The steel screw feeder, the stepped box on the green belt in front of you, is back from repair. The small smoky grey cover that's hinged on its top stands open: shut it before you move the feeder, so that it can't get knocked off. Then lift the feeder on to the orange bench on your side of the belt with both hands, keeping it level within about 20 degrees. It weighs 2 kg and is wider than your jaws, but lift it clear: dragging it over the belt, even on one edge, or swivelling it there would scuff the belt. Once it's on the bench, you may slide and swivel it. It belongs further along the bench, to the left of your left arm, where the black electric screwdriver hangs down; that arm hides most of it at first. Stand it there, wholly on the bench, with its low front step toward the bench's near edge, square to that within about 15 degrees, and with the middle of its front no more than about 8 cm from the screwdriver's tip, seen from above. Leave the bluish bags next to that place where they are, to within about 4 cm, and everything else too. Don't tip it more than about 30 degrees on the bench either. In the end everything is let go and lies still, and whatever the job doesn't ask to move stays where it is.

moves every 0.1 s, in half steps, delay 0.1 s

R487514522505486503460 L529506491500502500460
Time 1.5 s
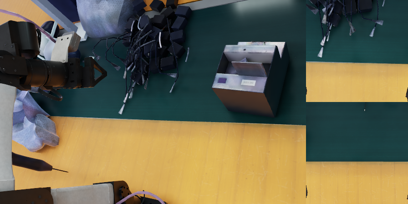C549 R551612310513589544596500471090 L395613357512589545597499476090

R473528543512472507460 L559512482502504500460
R450552582522448513468 L608520468502506500460
R430562613533428517490 L632518460508502498476
R416566639542412521494 L645518462510498498485
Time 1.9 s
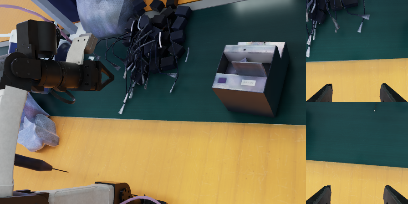C549 R546621316500588548599506488041 L411617352516590541594499466031

R411564653548406521500 L646520465511492495500
R408560658553402522500 L647522471511486495500
R403554656557400523500 L651526477511486495500
R403550653559400525500 L653530478511486495500
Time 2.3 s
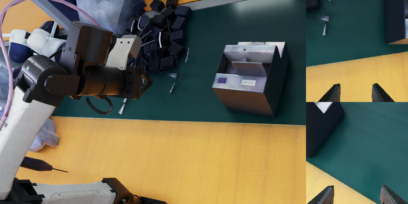C549 R534636337467578552593518532041 L437622342518589541591500458028

R401550647560400527500 L655524478513486495500
R405538638560404527500 L652512481514488490500
R410524630562408526500 L648504483514488489500
R420512603553420524500 L625502489514490489500
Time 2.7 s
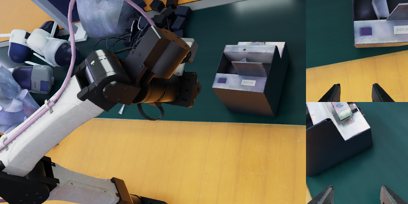C549 R522651359435563543566518573041 L463629335518589542590502456028

R426510577545430524500 L607502491512490491500
R440504543530446522500 L575498495511492493500
R450500522519460520500 L555494499509492494500
R463494501510474516500 L530492505507492496500
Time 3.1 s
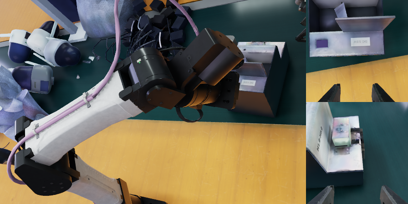C549 R516655372422553534544506590041 L476631332520587544590501457028

R473488492504484516500 L514490509507494496500
R479488489499490515500 L506492509508494498500
R482490492499492513500 L504492507506496499500
R482492494497494513500 L504492507506496499500
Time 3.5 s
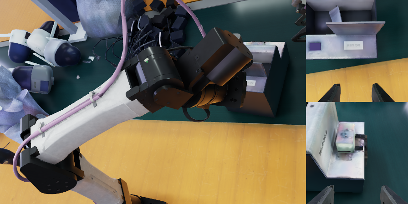C549 R514655372419550531537502593041 L479631332520587545591500458028

R485494495497496513500 L504492507506498499500
R486496495496496511500 L504494507
R489496496497498507500 L503494505
R494496499 L503496503
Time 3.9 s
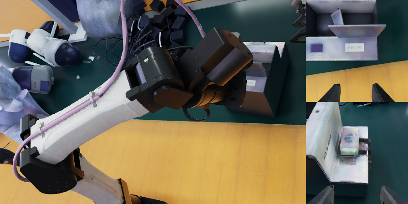C549 R512654372417547529535505594041 L479631333520586547591501459028

R498496500
hold
hold
hold
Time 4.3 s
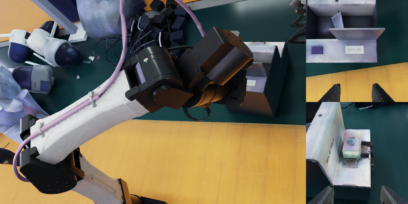C549 R512654371416546528534506594041 L479630333520585548591501460028

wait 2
L509518519
L517536539
L526552560
L528560574
L530548573
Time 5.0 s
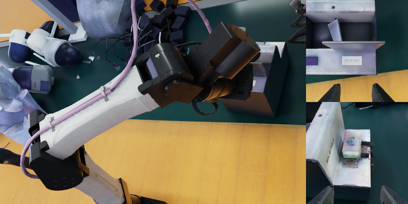C549 R512654372416546528534506594041 L483636340519585549592502461028

L533532568
L538520563497506497500
L537514561497506495500
L529530553497506497500
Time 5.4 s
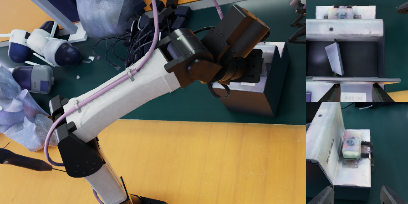C549 R512654372416546528534506594041 L487641351519585549592502461028

L523544546498506499500
L515550529496506499500
L510548518496506499500
L506546509496504499500
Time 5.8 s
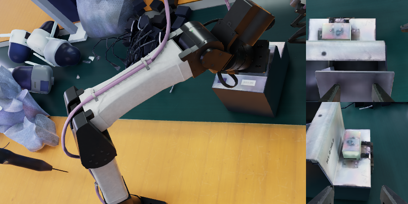C549 R512654372416546528535506594041 L491647357519585549592502460028

L501546506
L499538504
L497530503
L487490497496502499533
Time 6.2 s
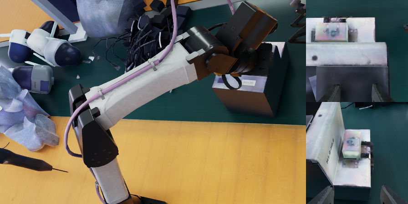C549 R512654372416546528535506594041 L491650357520585549592502460028

L477458491496502499533
L456444486497518497518
L438430482500536492500
R490504502498496500500 L424434483505556485500
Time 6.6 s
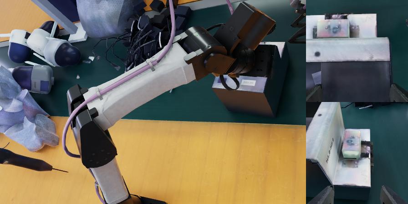C549 R512654372416546528535506594041 L488649356520586548590503457060

R481508505498494500500 L429450486508572480500
R472514505497490503500 L443472487509584477500
R465530500491488504500 L455486482510592475500
R460536497487486505500 L462488478512596472500
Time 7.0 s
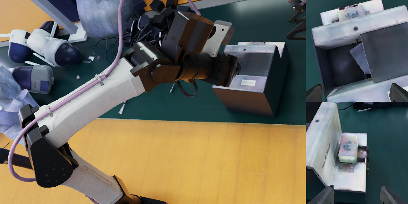C549 R510653374416546527532504595041 L471645355539584538572498431060

R462534495487486505500 L463482474515598470500
R462528495489486505500 L463484472517600467500
R464524494489486507500 L458490469517602467500
R464524494489486507500 L459500467515594470500
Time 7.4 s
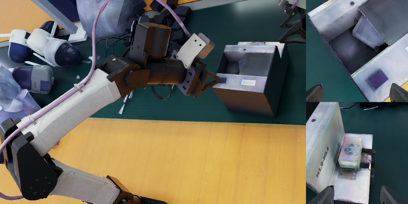C549 R505656375414547521527507596041 L461647355558578521540495409060

R463526492489486507500 L464504461513588470500
R467524489489488507500 L477506456509574475500
R470520487489490507500 L485508456503560479500
R478516487491492506500 L494508458498542484500
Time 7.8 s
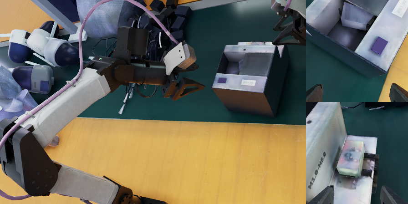C549 R502658376413547515522510597041 L454649354569572506509499400060

R485512487493494506500 L500498465497528486500
R489512488493496506500 L501492471497518488500
R489512490493496506500 L503494477495512489500
R489512490495498505500 L501494479493508489500
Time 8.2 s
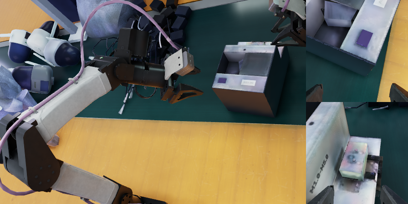C549 R501658376413547514521511597041 L454649352570571501500501400060

R490512492495498505500 L501494479493508489500
R489512490495498505500 L500496482492506492500
R490506494497498505500 L499496486494504493500
R492506494497498505500 L500494492
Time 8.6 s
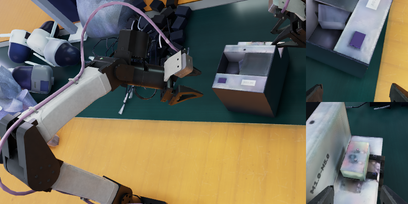C549 R500659375412546513520511597041 L454649350573569497497499400060

R497506495 L501496496
R499506496 L500496498
hold
hold
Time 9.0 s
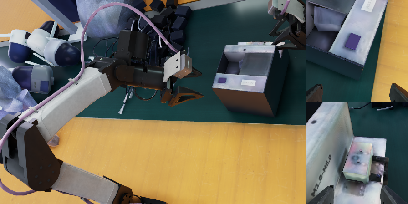C549 R500660375411545512519513597041 L454649349573568495496497400060

L500496502
L500496502
L500496502
hold
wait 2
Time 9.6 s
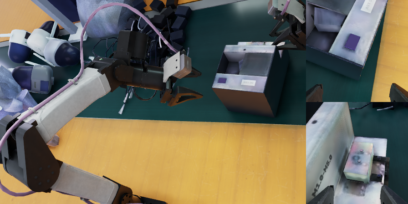C549 R500660375411545511519513597041 L454648349574567495496498400060

hold
R494504501 L507512504
R486506501 L516524507
R478510503 L525538509
R473504506 L529554510
R472496511 L531558511
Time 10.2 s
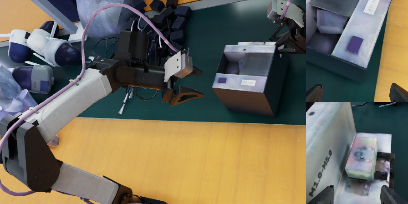C549 R497664374411545510519516597041 L456650350575567496496499400060

R472490513506502499500 L529556512
R475486514506502499500 L530546515
R473486515506500499500 L532540513
R472488513505500495500 L528536512
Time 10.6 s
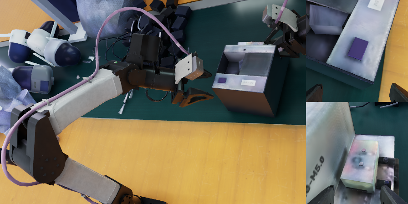C549 R494665375410543510519516597041 L460656351574567496496498400060

R472492513505500495500 L523534511
R481492509503502495500 L514528509
R487492507503502495500 L510524508
R493492504503502493500 L505520505
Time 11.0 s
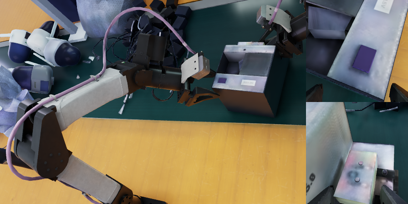C549 R491666376410542511518514597041 L463657352575566496496499400060

R495492503502502491500 L505520503
R497492503502502489500 L505522503
R496492501502500489500 L505522503
R496492501500500490500 L505518503
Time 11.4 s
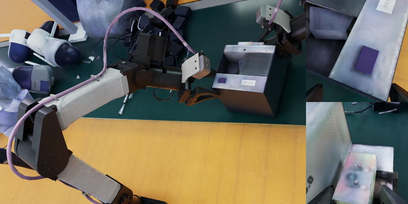C549 R491666376410542512519514597041 L463659352574567496496499400060

R498492500500500492500 L502512501
R498492500
R498492499
R498492499
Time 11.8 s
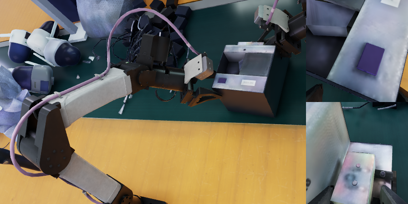C549 R491666377412545512520513597040 L463660352573568497497498400060

R498492499
R498490499
R498492499
R498492499
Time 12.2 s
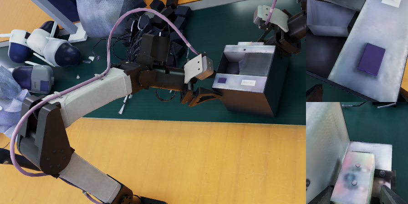C549 R491666377412547512520513597040 L463660352573568497497498400060

R498492499
R498492499
R496494499 L506500501
R496494499 L515502503
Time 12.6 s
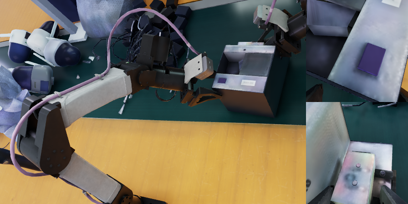C549 R491666377412547512520514597040 L463660352573568497497498400060

R496496501501500506460 L513500503
R498496500501500506460 L510496506
R499496504503500503469 L508488508
R499496504503500503469 L508486508
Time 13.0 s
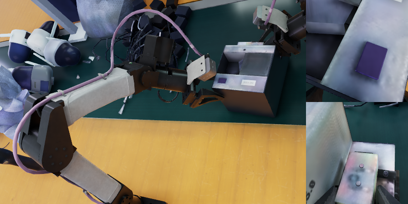C549 R491666376412547511520515597033 L464662352572569495497496400060

R499496504503500503469 L508486508
R483476496501496512490 L518470524512498491500
R464458486499494521490 L528454539522498487500
R450430479495490532490 L535436551530498479500
R433404471494488543490 L545414567541498472500
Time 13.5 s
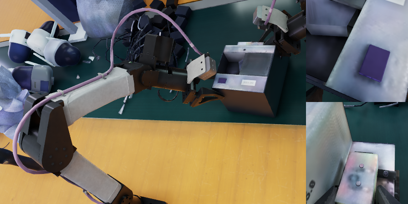C549 R491665376412547511520514597033 L464662352573569496497497400061

R419376462492484553490 L552392580549498466500
R407348454489482564490 L559370593558498459500
R399320448486480573490 L565352602565498454500
R390292442485478584490 L571334609572498450500
R391270439486478588490 L571322609574500448500
R390250436483478594490 L570314607573500446500
R391244431481478593490 L570306603571500446500
R390236427479478593490 L569298599571500446500
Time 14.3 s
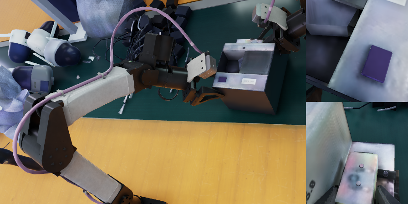C549 R491664377412547512519511598033 L465661353573569497498498400062

R390226425479478593490 L567292599572500448500
R390218425481478593490 L566286597571500446500
R389214423481476593490 L566284597571500446500
R391210423481476593490 L566284597573502444500
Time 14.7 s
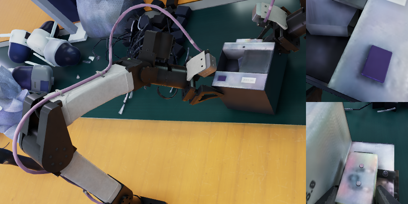C549 R491663377412546512519512597032 L464659353571570496498497400062

R391212423483476592490 L566288597573502444500
R391216423482476591490 L568292597575502443500
R391220423482476591490 L568296597575502443500
R393222423482476591490 L568300597574502441500
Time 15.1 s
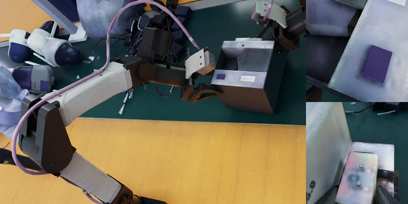C549 R491662377412545512519512597032 L464658353571570496498496400062

R393222423482476591490 L568300597574502441500
R391222423482476591490 L568300597574502441500
R393222423482476591490 L568300597574502441500
R391222423482476591490 L568300597574502441500
R391212413484476590490 L564292590575502443500
R389200405484476590490 L561282582575504443500
R386188385487474592490 L555272565573506444500
R384180365489474591490 L549268550571508444500
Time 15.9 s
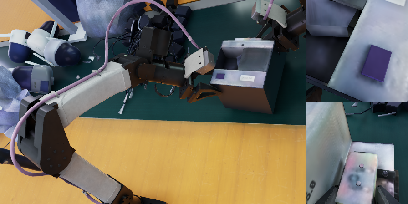C549 R490660376411544511519514597032 L464655353571570497498497400062

R381196335492472588490 L539286526569516445500
R376222305495472590490 L530310503566522447500
R373256275498470585490 L520342479560530449500
R367284258501470584490 L511372467558534451500
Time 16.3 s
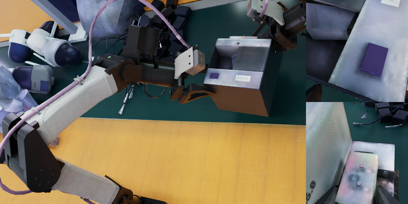C549 R488651370410543510517512598032 L462645346574567496494500400062

R365308252504474577490 L505396460555534454500
R360312284511472573490 L501406485562526457500
R360314315527466570490 L503414503566520456500
R363320323529456563490 L510416506563520454500
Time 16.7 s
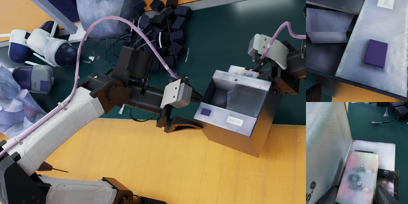C549 R483650342412540527533510594032 L453644323573565477474496404063

R368324326528450559490 L517418502556520452500
R370328325532446556490 L521420495552522451500
R374320334536444557490 L528420497548520450500
R379312344542442558490 L533420498545520446500
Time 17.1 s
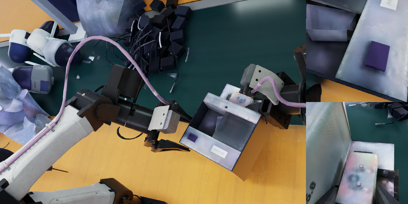C549 R477650329416540537544509589032 L446645313570566473466498406063

R384306359549440558490 L542424511544518444500
R388300374555440559490 L547428518542518443500
R395308395559438560490 L557436532541514441500
R397314411562434561490 L564440542541510441500
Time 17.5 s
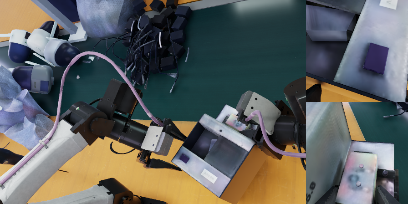C549 R473653316420543542551513585032 L440647303566568467458497409063

R400320427564430561490 L571444555543508438500
R406322440568430562490 L577446564544506436500
R406326448570430561490 L581446571546504436500
R405332453571428563490 L579446574546504436500
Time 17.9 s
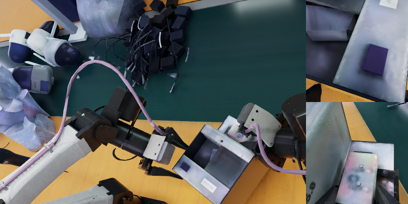C549 R473658313421545542553516583032 L440652301566567466457496410063

R412368465558440554490 L570456568541502447500
R420406474544452545490 L558464562533500457500
R439450486530466532490 L542482548526498471500
R458494496515482519490 L527502537519496483500
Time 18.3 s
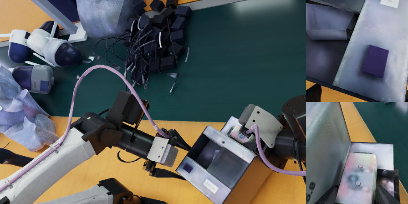C549 R473660314423547543555515583032 L440655301566567466457497410063

R477504506512494509490 L513510522510496491500
R498500519511506502490 L500510508501496498500
R500498516508506500490 L502510510
R497498515510506500490 L502508510503498497500
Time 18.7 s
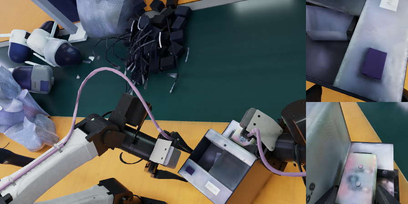C549 R472664313422547542554516582032 L439658301565568466457496410062

R497498515508504500490 L502506510505498497500
R497498515508504500490 L502504510507498496500
R497498515508504500490 L502504510507498496500
R497498515510504500490 L502504510507498496500
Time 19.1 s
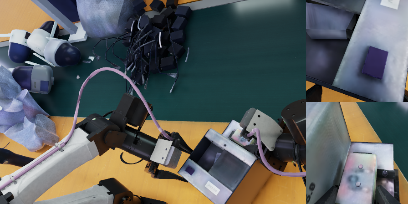C549 R472664313422547542554516582032 L439659301565568466457495410061

R497498515508504500490 L502502510505498497500
R497498515510504500490 L502500510505498497500
R497498515508504500490 L502498510505498497500
R497498515508504500490 L502498510505498497500
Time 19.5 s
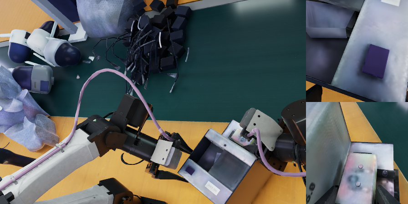C549 R472664313422547542554516582032 L439659301565568466457496410061

R497498515508504500490 L504498509
R497498515508504500490 L504498509
R497498515508504500490 L502498510
R501496512509498502514 L482478512504494499500
R506496509509492502509 L462460515504492499500
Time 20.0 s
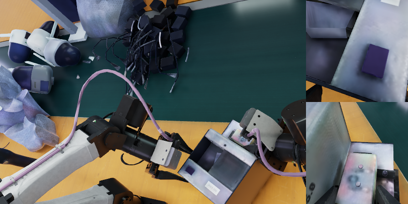C549 R472664313422547542554516582032 L439659301566568467458496409061

R518484500509492502508 L452432532501478504500
R529472493508494500500 L452408538496472509500
R533462492509492496500 L466404547488456519500
R532458497511488493500 L478412546478444528500
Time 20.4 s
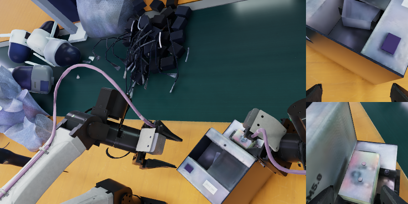C549 R474661311420546539551516585041 L434650311570569482473503404061

R529464508512470481500 L484432539464432537500
R528472512513454468500 L488440544458422541500
R523474517516436455500 L494452553456416541500
R518486508515424449500 L497464558456412541500
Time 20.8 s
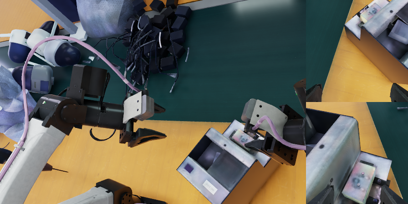C549 R477650314418550526533505594041 L435633326563577504509498400061

R513506495513416443528 L501480557459410543500
R513522485512412440528 L506488558463408542500
R512534481513408435516 L508494558465406543500
R511538485515406433500 L506498560467404543500
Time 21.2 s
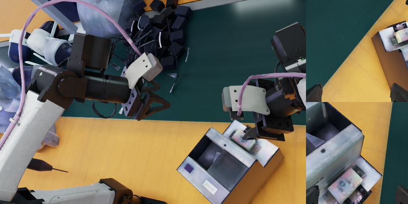C549 R474645318426567499492493599068 L440628340546587516549490414061

R516540490515410433500 L504500559471408542500
R521540495513414433500 L500502551473412541500
R530540497510424438500 L492504535474424539500
R533538500509434444500 L487504524476434537500
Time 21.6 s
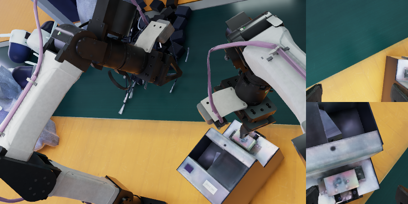C549 R469646318450584479449490585068 L446625354527594523581492442061

R539536501505450453500 L478508503477450532500
R540532503505462460500 L475510490480462529500
R540530505503476469500 L471512474481476525500
R536530506500486475500 L472512470485486522500
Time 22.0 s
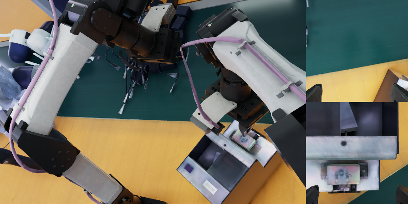C549 R470647317466590474431495572068 L447625359515596524592495461061

R535528508499492480500 L474512469486494518500
R529528512500496484500 L479512470488498517500
R526528514500496484500 L480512470487500515500
R526528514501498485500 L481512472487500515500
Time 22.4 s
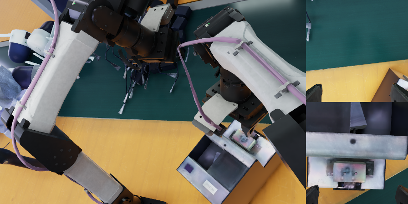C549 R471647317470591473429498571068 L446625358512597523593497464061

R524524513501498487500 L483510473489502515500
R519514510502498491500 L485508479491500512500
R512508505503498493500 L488506484494500508500
R507504504 L489504490495500505500
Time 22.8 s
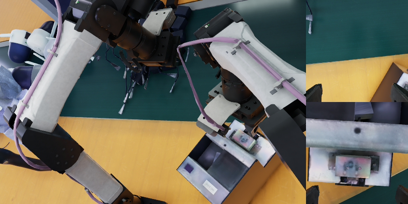C549 R473650318475593472428501569068 L445626356507598519593500464061

R503502503 L495502495
hold
hold
hold
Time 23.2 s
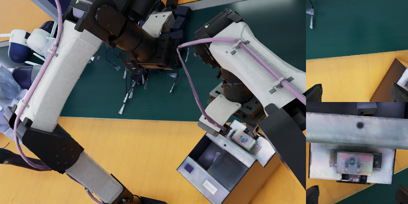C549 R473651318476593472428502569068 L444626355506598518593501464061

L503500503
L503500503
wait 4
R496518493499506502500
R494536485499510502500
R491552480499514502500
R487550480503514503500
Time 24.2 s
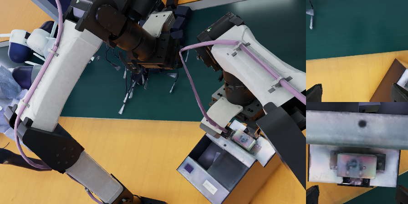C549 R474657316478593469430506571068 L444626355506598518593501464061

R479536491510512506500
R474526496512508507500
R473518498510504508500
R472516496510502508500
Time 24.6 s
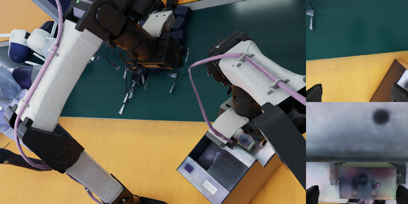C549 R474664314477593471433506574068 L444626355506598518593501464061

R478506495508502506500
R484500493506500507500
R485492495506500507460
R488490495503500505460
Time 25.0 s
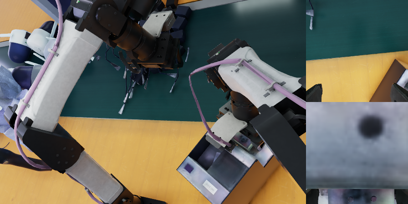C549 R473666315476593473434505575060 L444626355506598518593501464061

R488490493503500505460
R489490490503500505460
R491490490503500505460
R491490490501500504460
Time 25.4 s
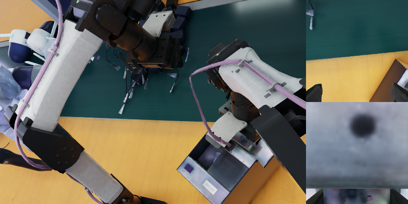C549 R472666315475594475434502575046 L444626355506598518593501464061

R484480493497516507490
R478470495495534512490
R478470493495550512490
R480470492495564512490
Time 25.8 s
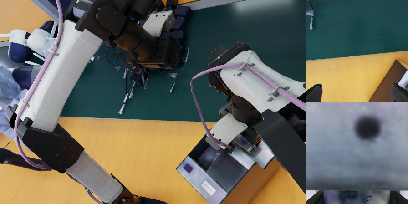C549 R472666314474594477437502578046 L444626355506598518593501464061

R480470492497578513490
R478468495497588513490
R475468500499600515490
R469466507502606516490
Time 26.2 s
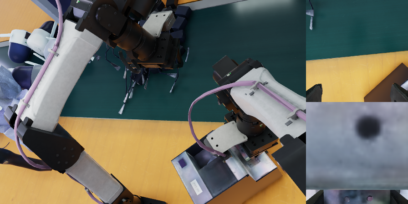C549 R472666308468594484461502592046 L444626355506598518593501464061

R463464517506612517490
R459462528510616518490
R455460535512620518490
R451458546515622519490
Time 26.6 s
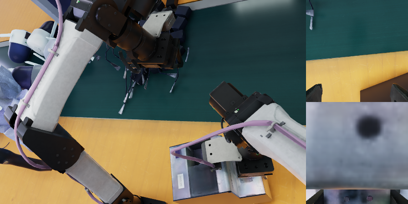C549 R468665298465594498507504600046 L444626355506598518593501464061

R447456556517626521490
R445456562520630522490
R443454565520634522490
R441454565520636524490
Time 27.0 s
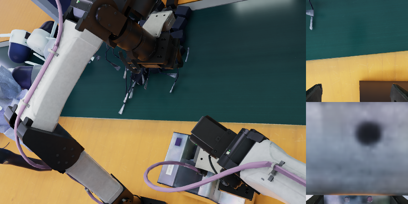C549 R463665294470595511544503590046 L444626355506598518593501464061

R438454566521636526490
R432454568521634526490
R426456571520634524490
R426458571522634524490
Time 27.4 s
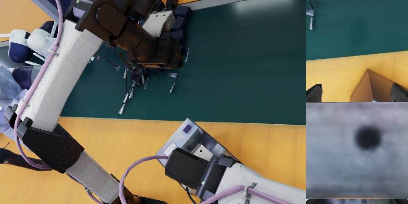C549 R455666291482595525584501554046 L444626355506598518593501464061

R431460574524630521490
R437462572525624519490
R448464574526614516490
R458464574528604514490
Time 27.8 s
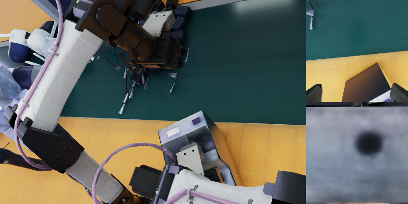C549 R444666292496596529600501509046 L444626355506598518593501464061

R470466571528588512490
R477466567527574510490
R484466563529556508490
R488466560528544506490
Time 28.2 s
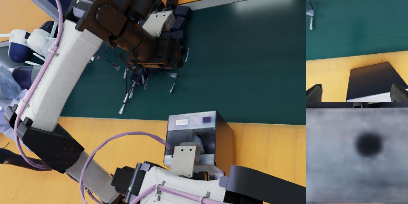C549 R440665294505596529598501481046 L444626355506598518593501464061

R496480544522524499490
R502494533517508492490
R503494532517504492490
R504492536519506493490
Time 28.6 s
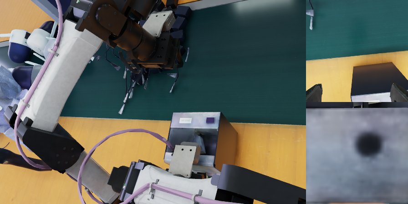C549 R440665294507596528596501474046 L444626355506598518593501464061

R504492536519506493490
R504494536517506494490
R504492536517506494490
R504494536519506493490
R504494536517506494490
R506494534517504494490
R505492532517502494490
R507494529515500494490
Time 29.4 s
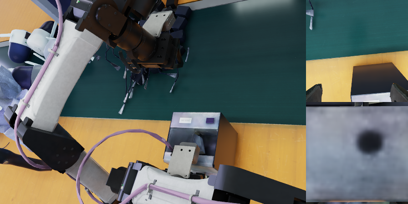C549 R439665295508595529596501472046 L444626355506598518593501464061

R506494527515500494490
R506494527513500495490
R506494525513500495490
R508494525513500495490
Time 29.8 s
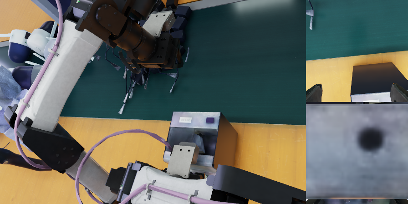C549 R439665295508595530596501472046 L444626355506598518593501464061

R507494523511498495490
R507494521511498495490
R507494519509500496490
R508494515507500496490
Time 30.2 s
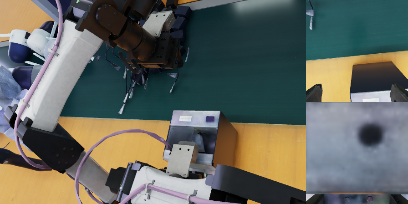C549 R439665297509594533596501472046 L444626355506598518593501464061

R509494510
R508494506
R507494504
R506494501
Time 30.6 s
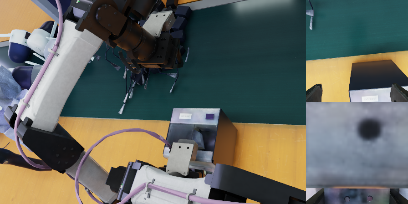C549 R439665298509593535596501472046 L444626355506598518593501464061

R506494499
R505496497
R505496497
R503496487500498498516
R500498475500498498516
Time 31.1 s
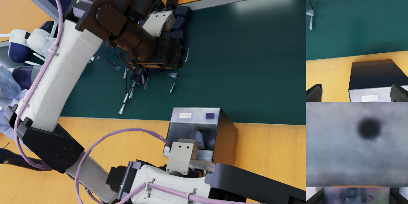C549 R439665298510593535596501472046 L444626355506598518593501464061

R496476466500498500515
R478464435486498510500
R487452421483486516500
R501450409484470518500
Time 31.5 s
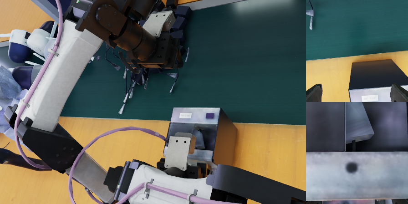C549 R442659302516587547596498471061 L444626355506598518593501464061

R528468409489446521500
R546492417493426522500
R542518433497412523512
R519526448503402528512
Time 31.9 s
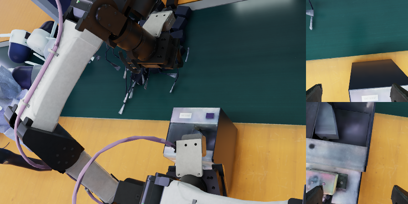C549 R458648295502581558600500496066 L444626355506598518593501464061

R488538468505394532507
R475546479508388533500
R455550484508380535500
R441546483511372538500
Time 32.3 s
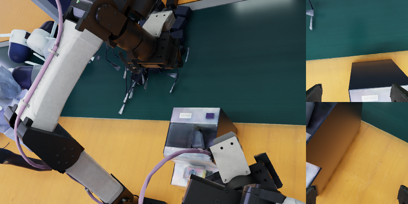C549 R473654298481574564595499530072 L444626355506598518593501464061

R420534484514368540500
R407520481516364543500
R396512488519364547500
R398514493522364550500
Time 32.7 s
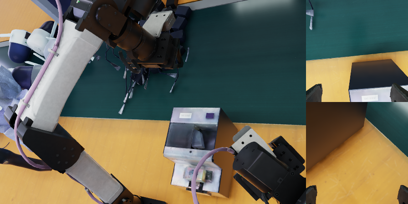C549 R477663304460572558581498559072 L444626355506598518593501464061

R400516495522370550500
R402512494525372554500
R394500488526386556500
R387484482524398558500
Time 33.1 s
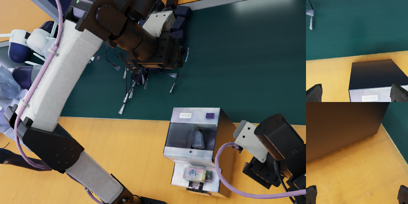C549 R475673311444571544561499580072 L444626355506598518593501464061

R375464474524416558500
R368438474524432558500
R361430475520444557500
R358440472511450553500
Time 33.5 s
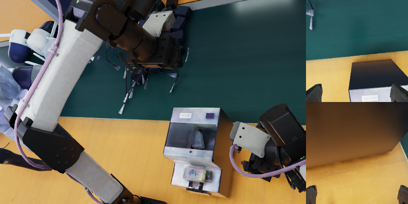C549 R467676315433563539546495589072 L444626355506598518593501464061

R344446473506452552500
R332448478504456552500
R315440484505458556500
R302428489510458559500
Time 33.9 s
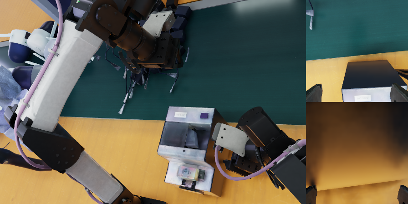C549 R456679318429560536543496590072 L444626355506598518593501464061

R300420490510460561500
R302418489510462561500
R304418487510464561500
R305418483510462559500
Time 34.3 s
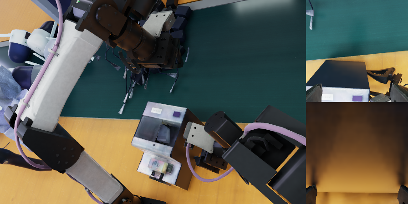C549 R432679326423551538543496590072 L444626355506598518593501464061

R307420476509460557500
R310426469509458555500
R313432464507458554500
R313438458506456552500
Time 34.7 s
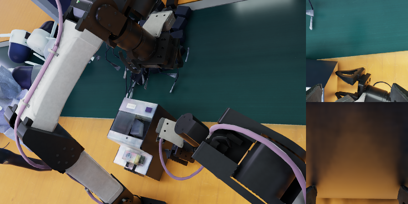C549 R414677333419541542544496590072 L444626355506598518593501464061

R316442451505456548500
R316448445505454546500
R319456440501454539500
R321464438499452531500
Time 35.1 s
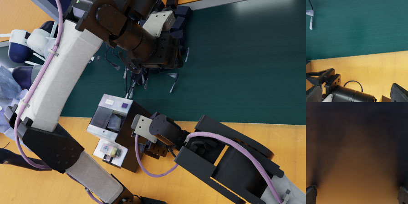C549 R390673343415527545546496589072 L444626355506598518593501464061

R328472432495452524500
R335480426494450520500
R352488420493450516500
R366498413493450514500
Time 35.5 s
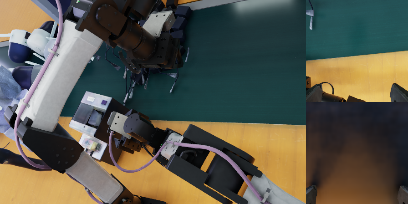C549 R371670349414522546546495588072 L444626355506598518593501464061

R383504406491450512500
R391510403491450512500
R400514398490450511500
R407518395490450511500
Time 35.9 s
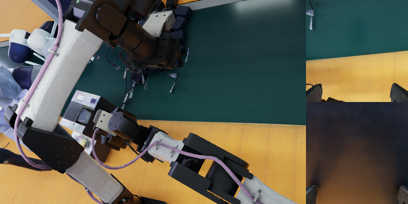C549 R362668352414520547547495588072 L444626355506598518593501464061

R422520389490448509500
R434522386490448509500
R442524384490448509500
R441524382490448511500
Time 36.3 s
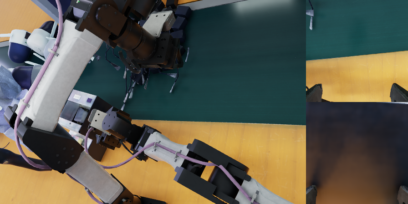C549 R359668354414521547547495588072 L444626355506598518593501464061

R442522384491448512500
R444520386491448512500
R448516395493450512500
R455504406495452514500
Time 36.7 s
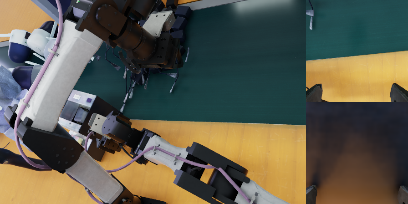C549 R357671350414523545546496589072 L444626355506598518593501464061

R463492420495454514500
R467486430497458513500
R469486431496458511500
R469486431496458509500
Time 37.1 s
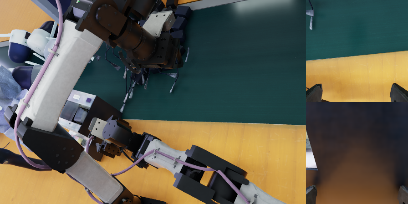C549 R355672348412521543544498590072 L444626355506598518593501464061

R472488433498460509500
R472488435498460509500
R473488437497462507500
R473488437497462507500
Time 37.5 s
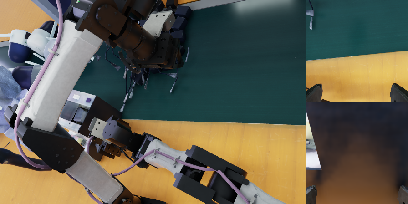C549 R355672347412521542543499590072 L444626355506598518593501464061

R473488437497462507500
R473488437497462507500
R476488440497464507500
R476488442499466506500
R476490444499466506500
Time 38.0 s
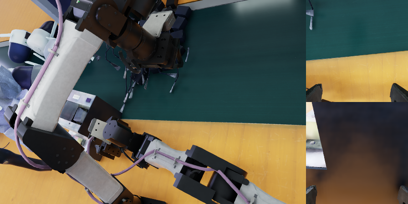C549 R354672346410520540540499592072 L444626355506598518593501464061

R479490447499468506500
R481492453499472504500
R484494457499474504500
R486496460499476502500
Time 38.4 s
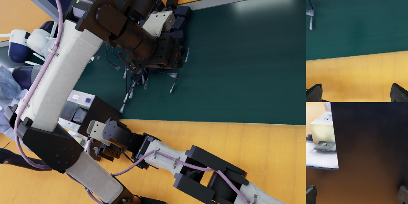C549 R353671344409519536536500593072 L444626355506598518593501464061

R487496464499478502500
R488498466499478502500
R491498469498482500500
R492500473498484500500
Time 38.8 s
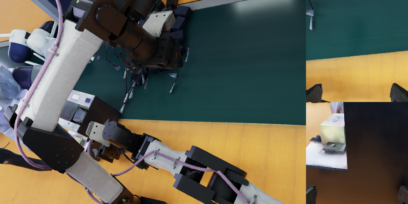C549 R352671342407518532533501595072 L444626355506598518593501464061

R493500479498488500500
R497500488500492498500
hold
R505502505
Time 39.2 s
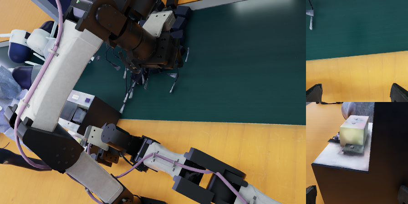C549 R350670338405517527527501596072 L444626355506598518593501464061

R507504511
R510504514
R508504515
R508504515
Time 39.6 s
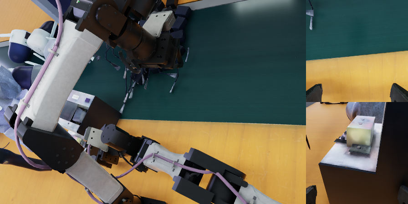C549 R350670337405517525525501597072 L444626355506598518593501464061

R521502509 L471498515500500500511
R533498502 L443498530500502500511
R545484498500504500500 L396496555498502500507
R544434504507506511500 L362494570
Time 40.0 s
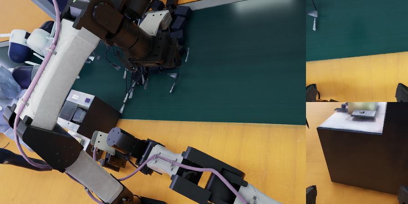C549 R356683334407528523526504597072 L437627360505598517594501465071

R538388514511506522500 L345490576498508500500
R537378516512506524500 L342488572498514500500
R546384512511504522500 L345492567498520499500
R557396505510502516500 L347504567496522499500
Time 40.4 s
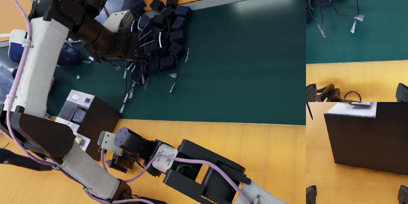C549 R363676334407525526527503596072 L409624374505598518595501468071

R568398500508502515500 L347522557492522500500
R573390497508502517500 L346528553492522500500
R571388497510500516500 L352530541494522499500
R566390499510500516500 L358530536494520499500
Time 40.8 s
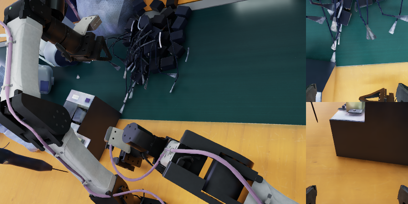C549 R375669331407526526528504596072 L381628385504599514594501465071

R551402500510500516500 L382526524494520499500
R545416498510500514500 L402524521496518499500
R533434498507500511500 L435518511495516497500
R526444498506498509500 L456516504499512496500
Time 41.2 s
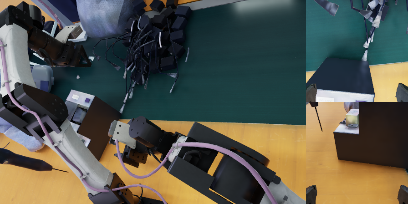C549 R382662331406523527528503596072 L363632389503599514592502461071

R515448503506500509500 L481510498499510496500
R510452506506500509500 L497506497497506497500
R504454507506500509500 L504504499497504497500
R504456507506500509500 L506504499
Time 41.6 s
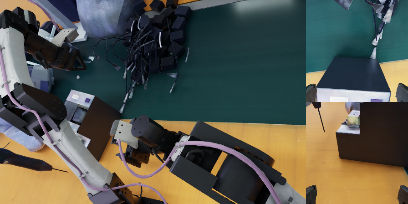C549 R384661330406522526528503596072 L359633390503599514591503458071

R504456507506500509500 L505506497
R504456507506502509500 L505506497497502495500
R504460507506502509500 L505506497497500495500
R503470503503500505500 L505504495
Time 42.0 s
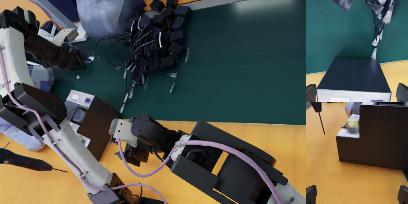C549 R385656331406519527528502596072 L359633390504599514590502457071

R500488502 L503502495
R502504500 L501500494
R500510500 L501500494
R500510498 L501500494
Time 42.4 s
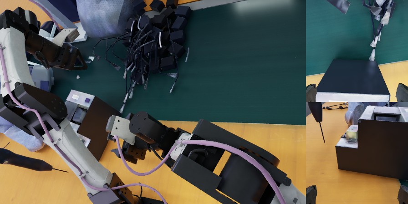C549 R385654331405517527528501596072 L359633390505599514590501457071

R500510498 L501500494
R500510500 L499500494
R500510498 L500500492
R500510500 L500500492
R500510500 L501502494
R500508500 L503502493
R500508500 L503502493
R500506500 L503502493
R500504500 L503502493
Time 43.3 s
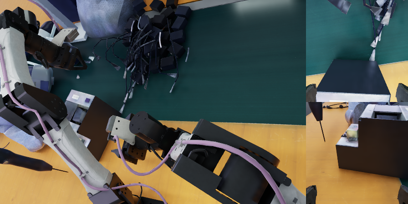C549 R385654331405518527527501596072 L359633390505599514590501457071

R500504500 L503502493
L503502493
L503502493
L503502493
L503502493
L494532491492494500500
L485562489486488501500
L473596492481480505500
L457600508488476511500
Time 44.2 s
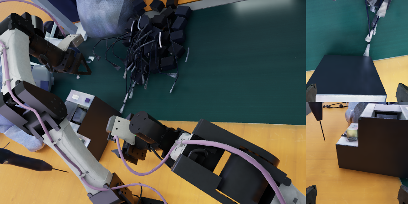C549 R385654331405518527527501596072 L360642384508600500592492461071

L447590529500476516500
L445586544507478519500
L446568542513484520500
L449552535515488519500
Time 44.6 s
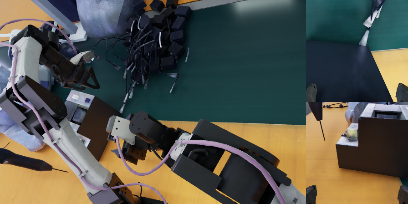C549 R385654331405518527527501596072 L357655381508599489595489471071

L447534511510490518500
L445522484500490518500
L437512461496490519500
L431506442492488518500
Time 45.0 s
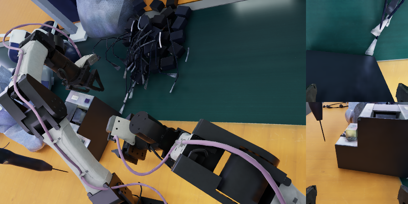C549 R385654331405518527527501596072 L356660382506599490595491471071

L427502435492490518500
L428498437493490516500
L433496444497492515500
L439494451502494516500
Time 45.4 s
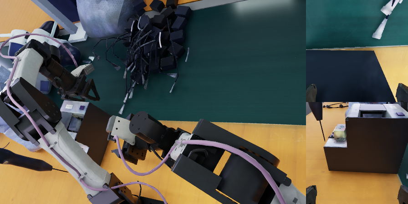C549 R385654331405518527527501596072 L351661374506599486596491474071

L444492462504496516500
L447490469506496515500
L452492480508498515500
L457492485508498515500
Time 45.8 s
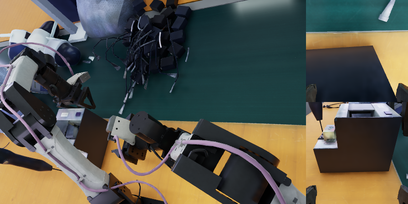C549 R385654331405518527527501596072 L347661368506599484596490475072

L461490493508496517500
L464490496506496517500
L464492496506496515500
L464492496506496515500
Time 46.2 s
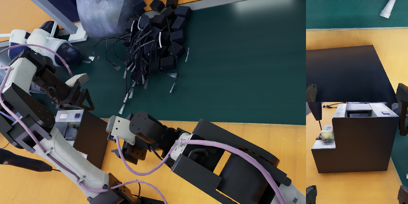C549 R385655331405518527527501596072 L346661367506599485596490475072

L464492496506496515500
L464492496506496515500
L464492496506496515500
L464492496506496515500
R472516503500504502500 L485484516520498514500
R444534505502508501500 L506476535531500511500
R408550510502514501500 L506438550539500509500
R388554506502516501500 L505402565543502506500
R384548503500518502500 L491380576547502505500
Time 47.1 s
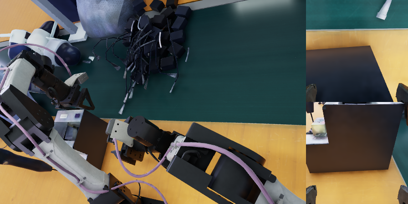C549 R374664333406518530530500595072 L348656367507599489596491475072

R393546507499520502500 L487368583550502504500
R417538515498520500500 L488390571544502504500
R437532519498518499500 L491418558536504504500
R451518518497514497500 L490456545526504504500
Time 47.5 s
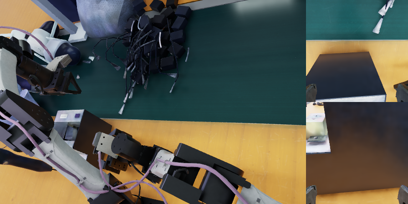C549 R358671333408515535535500594072 L348639374507600505597494475072

R455504517497510497500 L487480540522504505500
R459498510497508497500 L483494543520502506500
R464500502495506497500 L480498546522502507500
R467508500495504495500 L479498548523502509500
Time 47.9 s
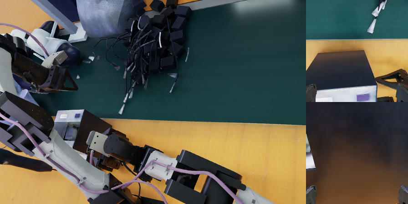C549 R352670337409514538538499592072 L350637373509599504596492474072

R469512497494504493500 L477496549523502511500
R476514495494504493500 L477496549523502511500
R488512493494504493500 L480496544521502509500
R494512491496504493500 L482496537518502508500
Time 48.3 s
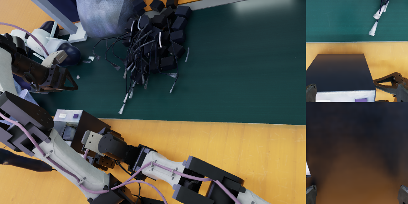C549 R348671338409515538538500593072 L348637375508599508596494474072

R496512491497504495500 L486496528514502507500
R494504491 L489498521509500504500
R494500491 L495498512507500503500
R494498491 L497498505
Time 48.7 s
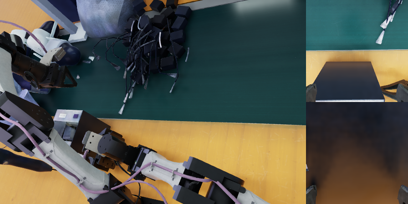C549 R348673337409518538539500592072 L347636379506599513596498473072

R497496495
R497494495
R497496495 L501496498
R497496495 L501496498
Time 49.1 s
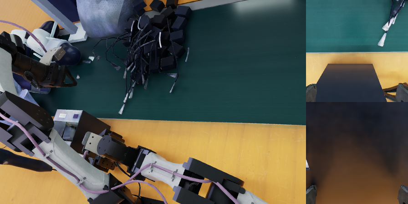C549 R348673337410518539540500592072 L346637379505599514596498473072

R497494495 L501498498
R497496495 L501498498
R497494495 L501498498
R497494497 L501498498
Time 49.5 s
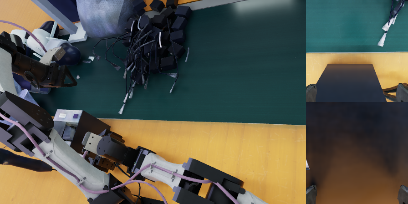C549 R348673337410518540540500592072 L347637379506599514596498473072

R497494497 L501498498
R497496497 L501498498
R497496497 L501498498
R497494497
R497496497
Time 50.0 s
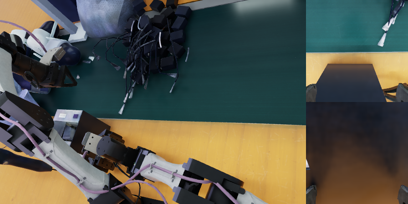C549 R348673337410518540540500591072 L347637379506599514596498473072

R498496499
R500496498 L500496498
R500496498
R500496500
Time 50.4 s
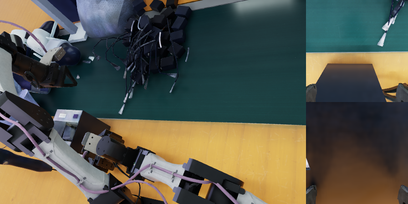C549 R348673337410518540540500591072 L347637379506599514596498473072

hold
R523492494
R545490489
R570466483500496502500
R577396494508494515500
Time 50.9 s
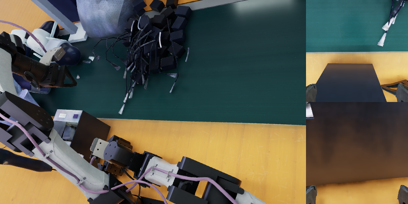C549 R354683332411527538539502592072 L346637379505599514596499473072

R593354494510490518500
R606340489511486520500
R610350496510486518500
R603368502510488516500
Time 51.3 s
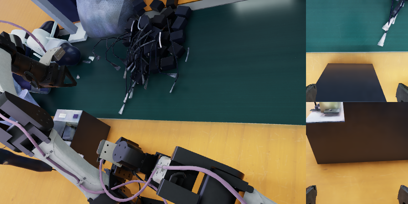C549 R369669325408524531533503594072 L346637379505599514596499473072

R577400504509490512500
R560432500508490506500
R536456504505494505500
R527472508
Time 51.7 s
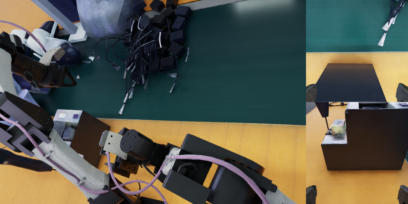C549 R377658324406519528529502596072 L346637379505599514596499473072

R520476514
R520476516
R519474518
R519476518
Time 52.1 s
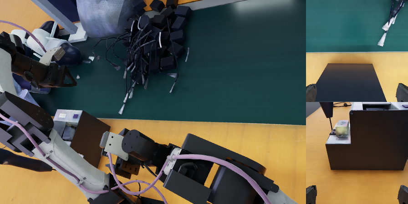C549 R378658323405518527527502596072 L346637379505599514596499473072

R517476519
R511482514
R505494505
R501506498
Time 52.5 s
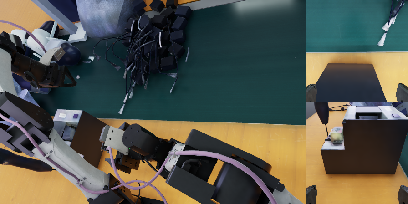C549 R380653326405516528529501596072 L346637379505599514596499473072

R499512496
R499510496
R500508498
R500508498
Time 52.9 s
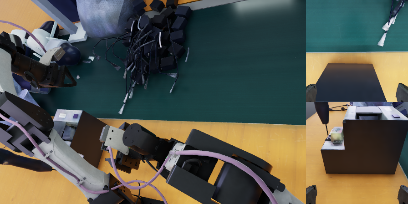C549 R380654326405516528528501596072 L346637379505599514596499473072

R500506498
R500506498
R500504498
hold
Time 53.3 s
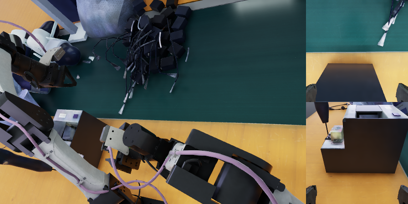C549 R380654326405517528528501596072 L346637379505599514596499473072

hold
hold
hold
hold
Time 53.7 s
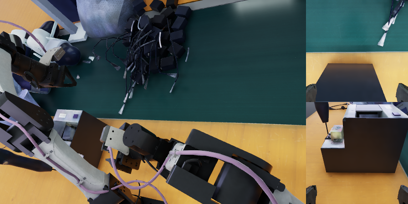C549 R380655325405517528528501596072 L346637379505599514596499473072

hold
hold
hold
hold
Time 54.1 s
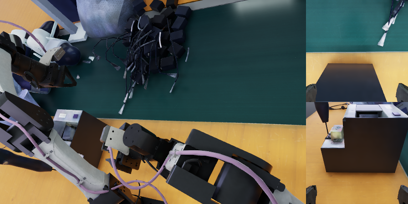C549 R380655325405517528528501596072 L346637379505599514596499473072

hold
hold
hold
hold
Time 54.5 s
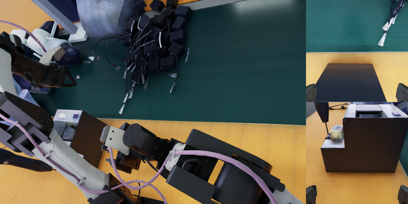C549 R380655325405517528528501596072 L346637379505599514596499473072

done
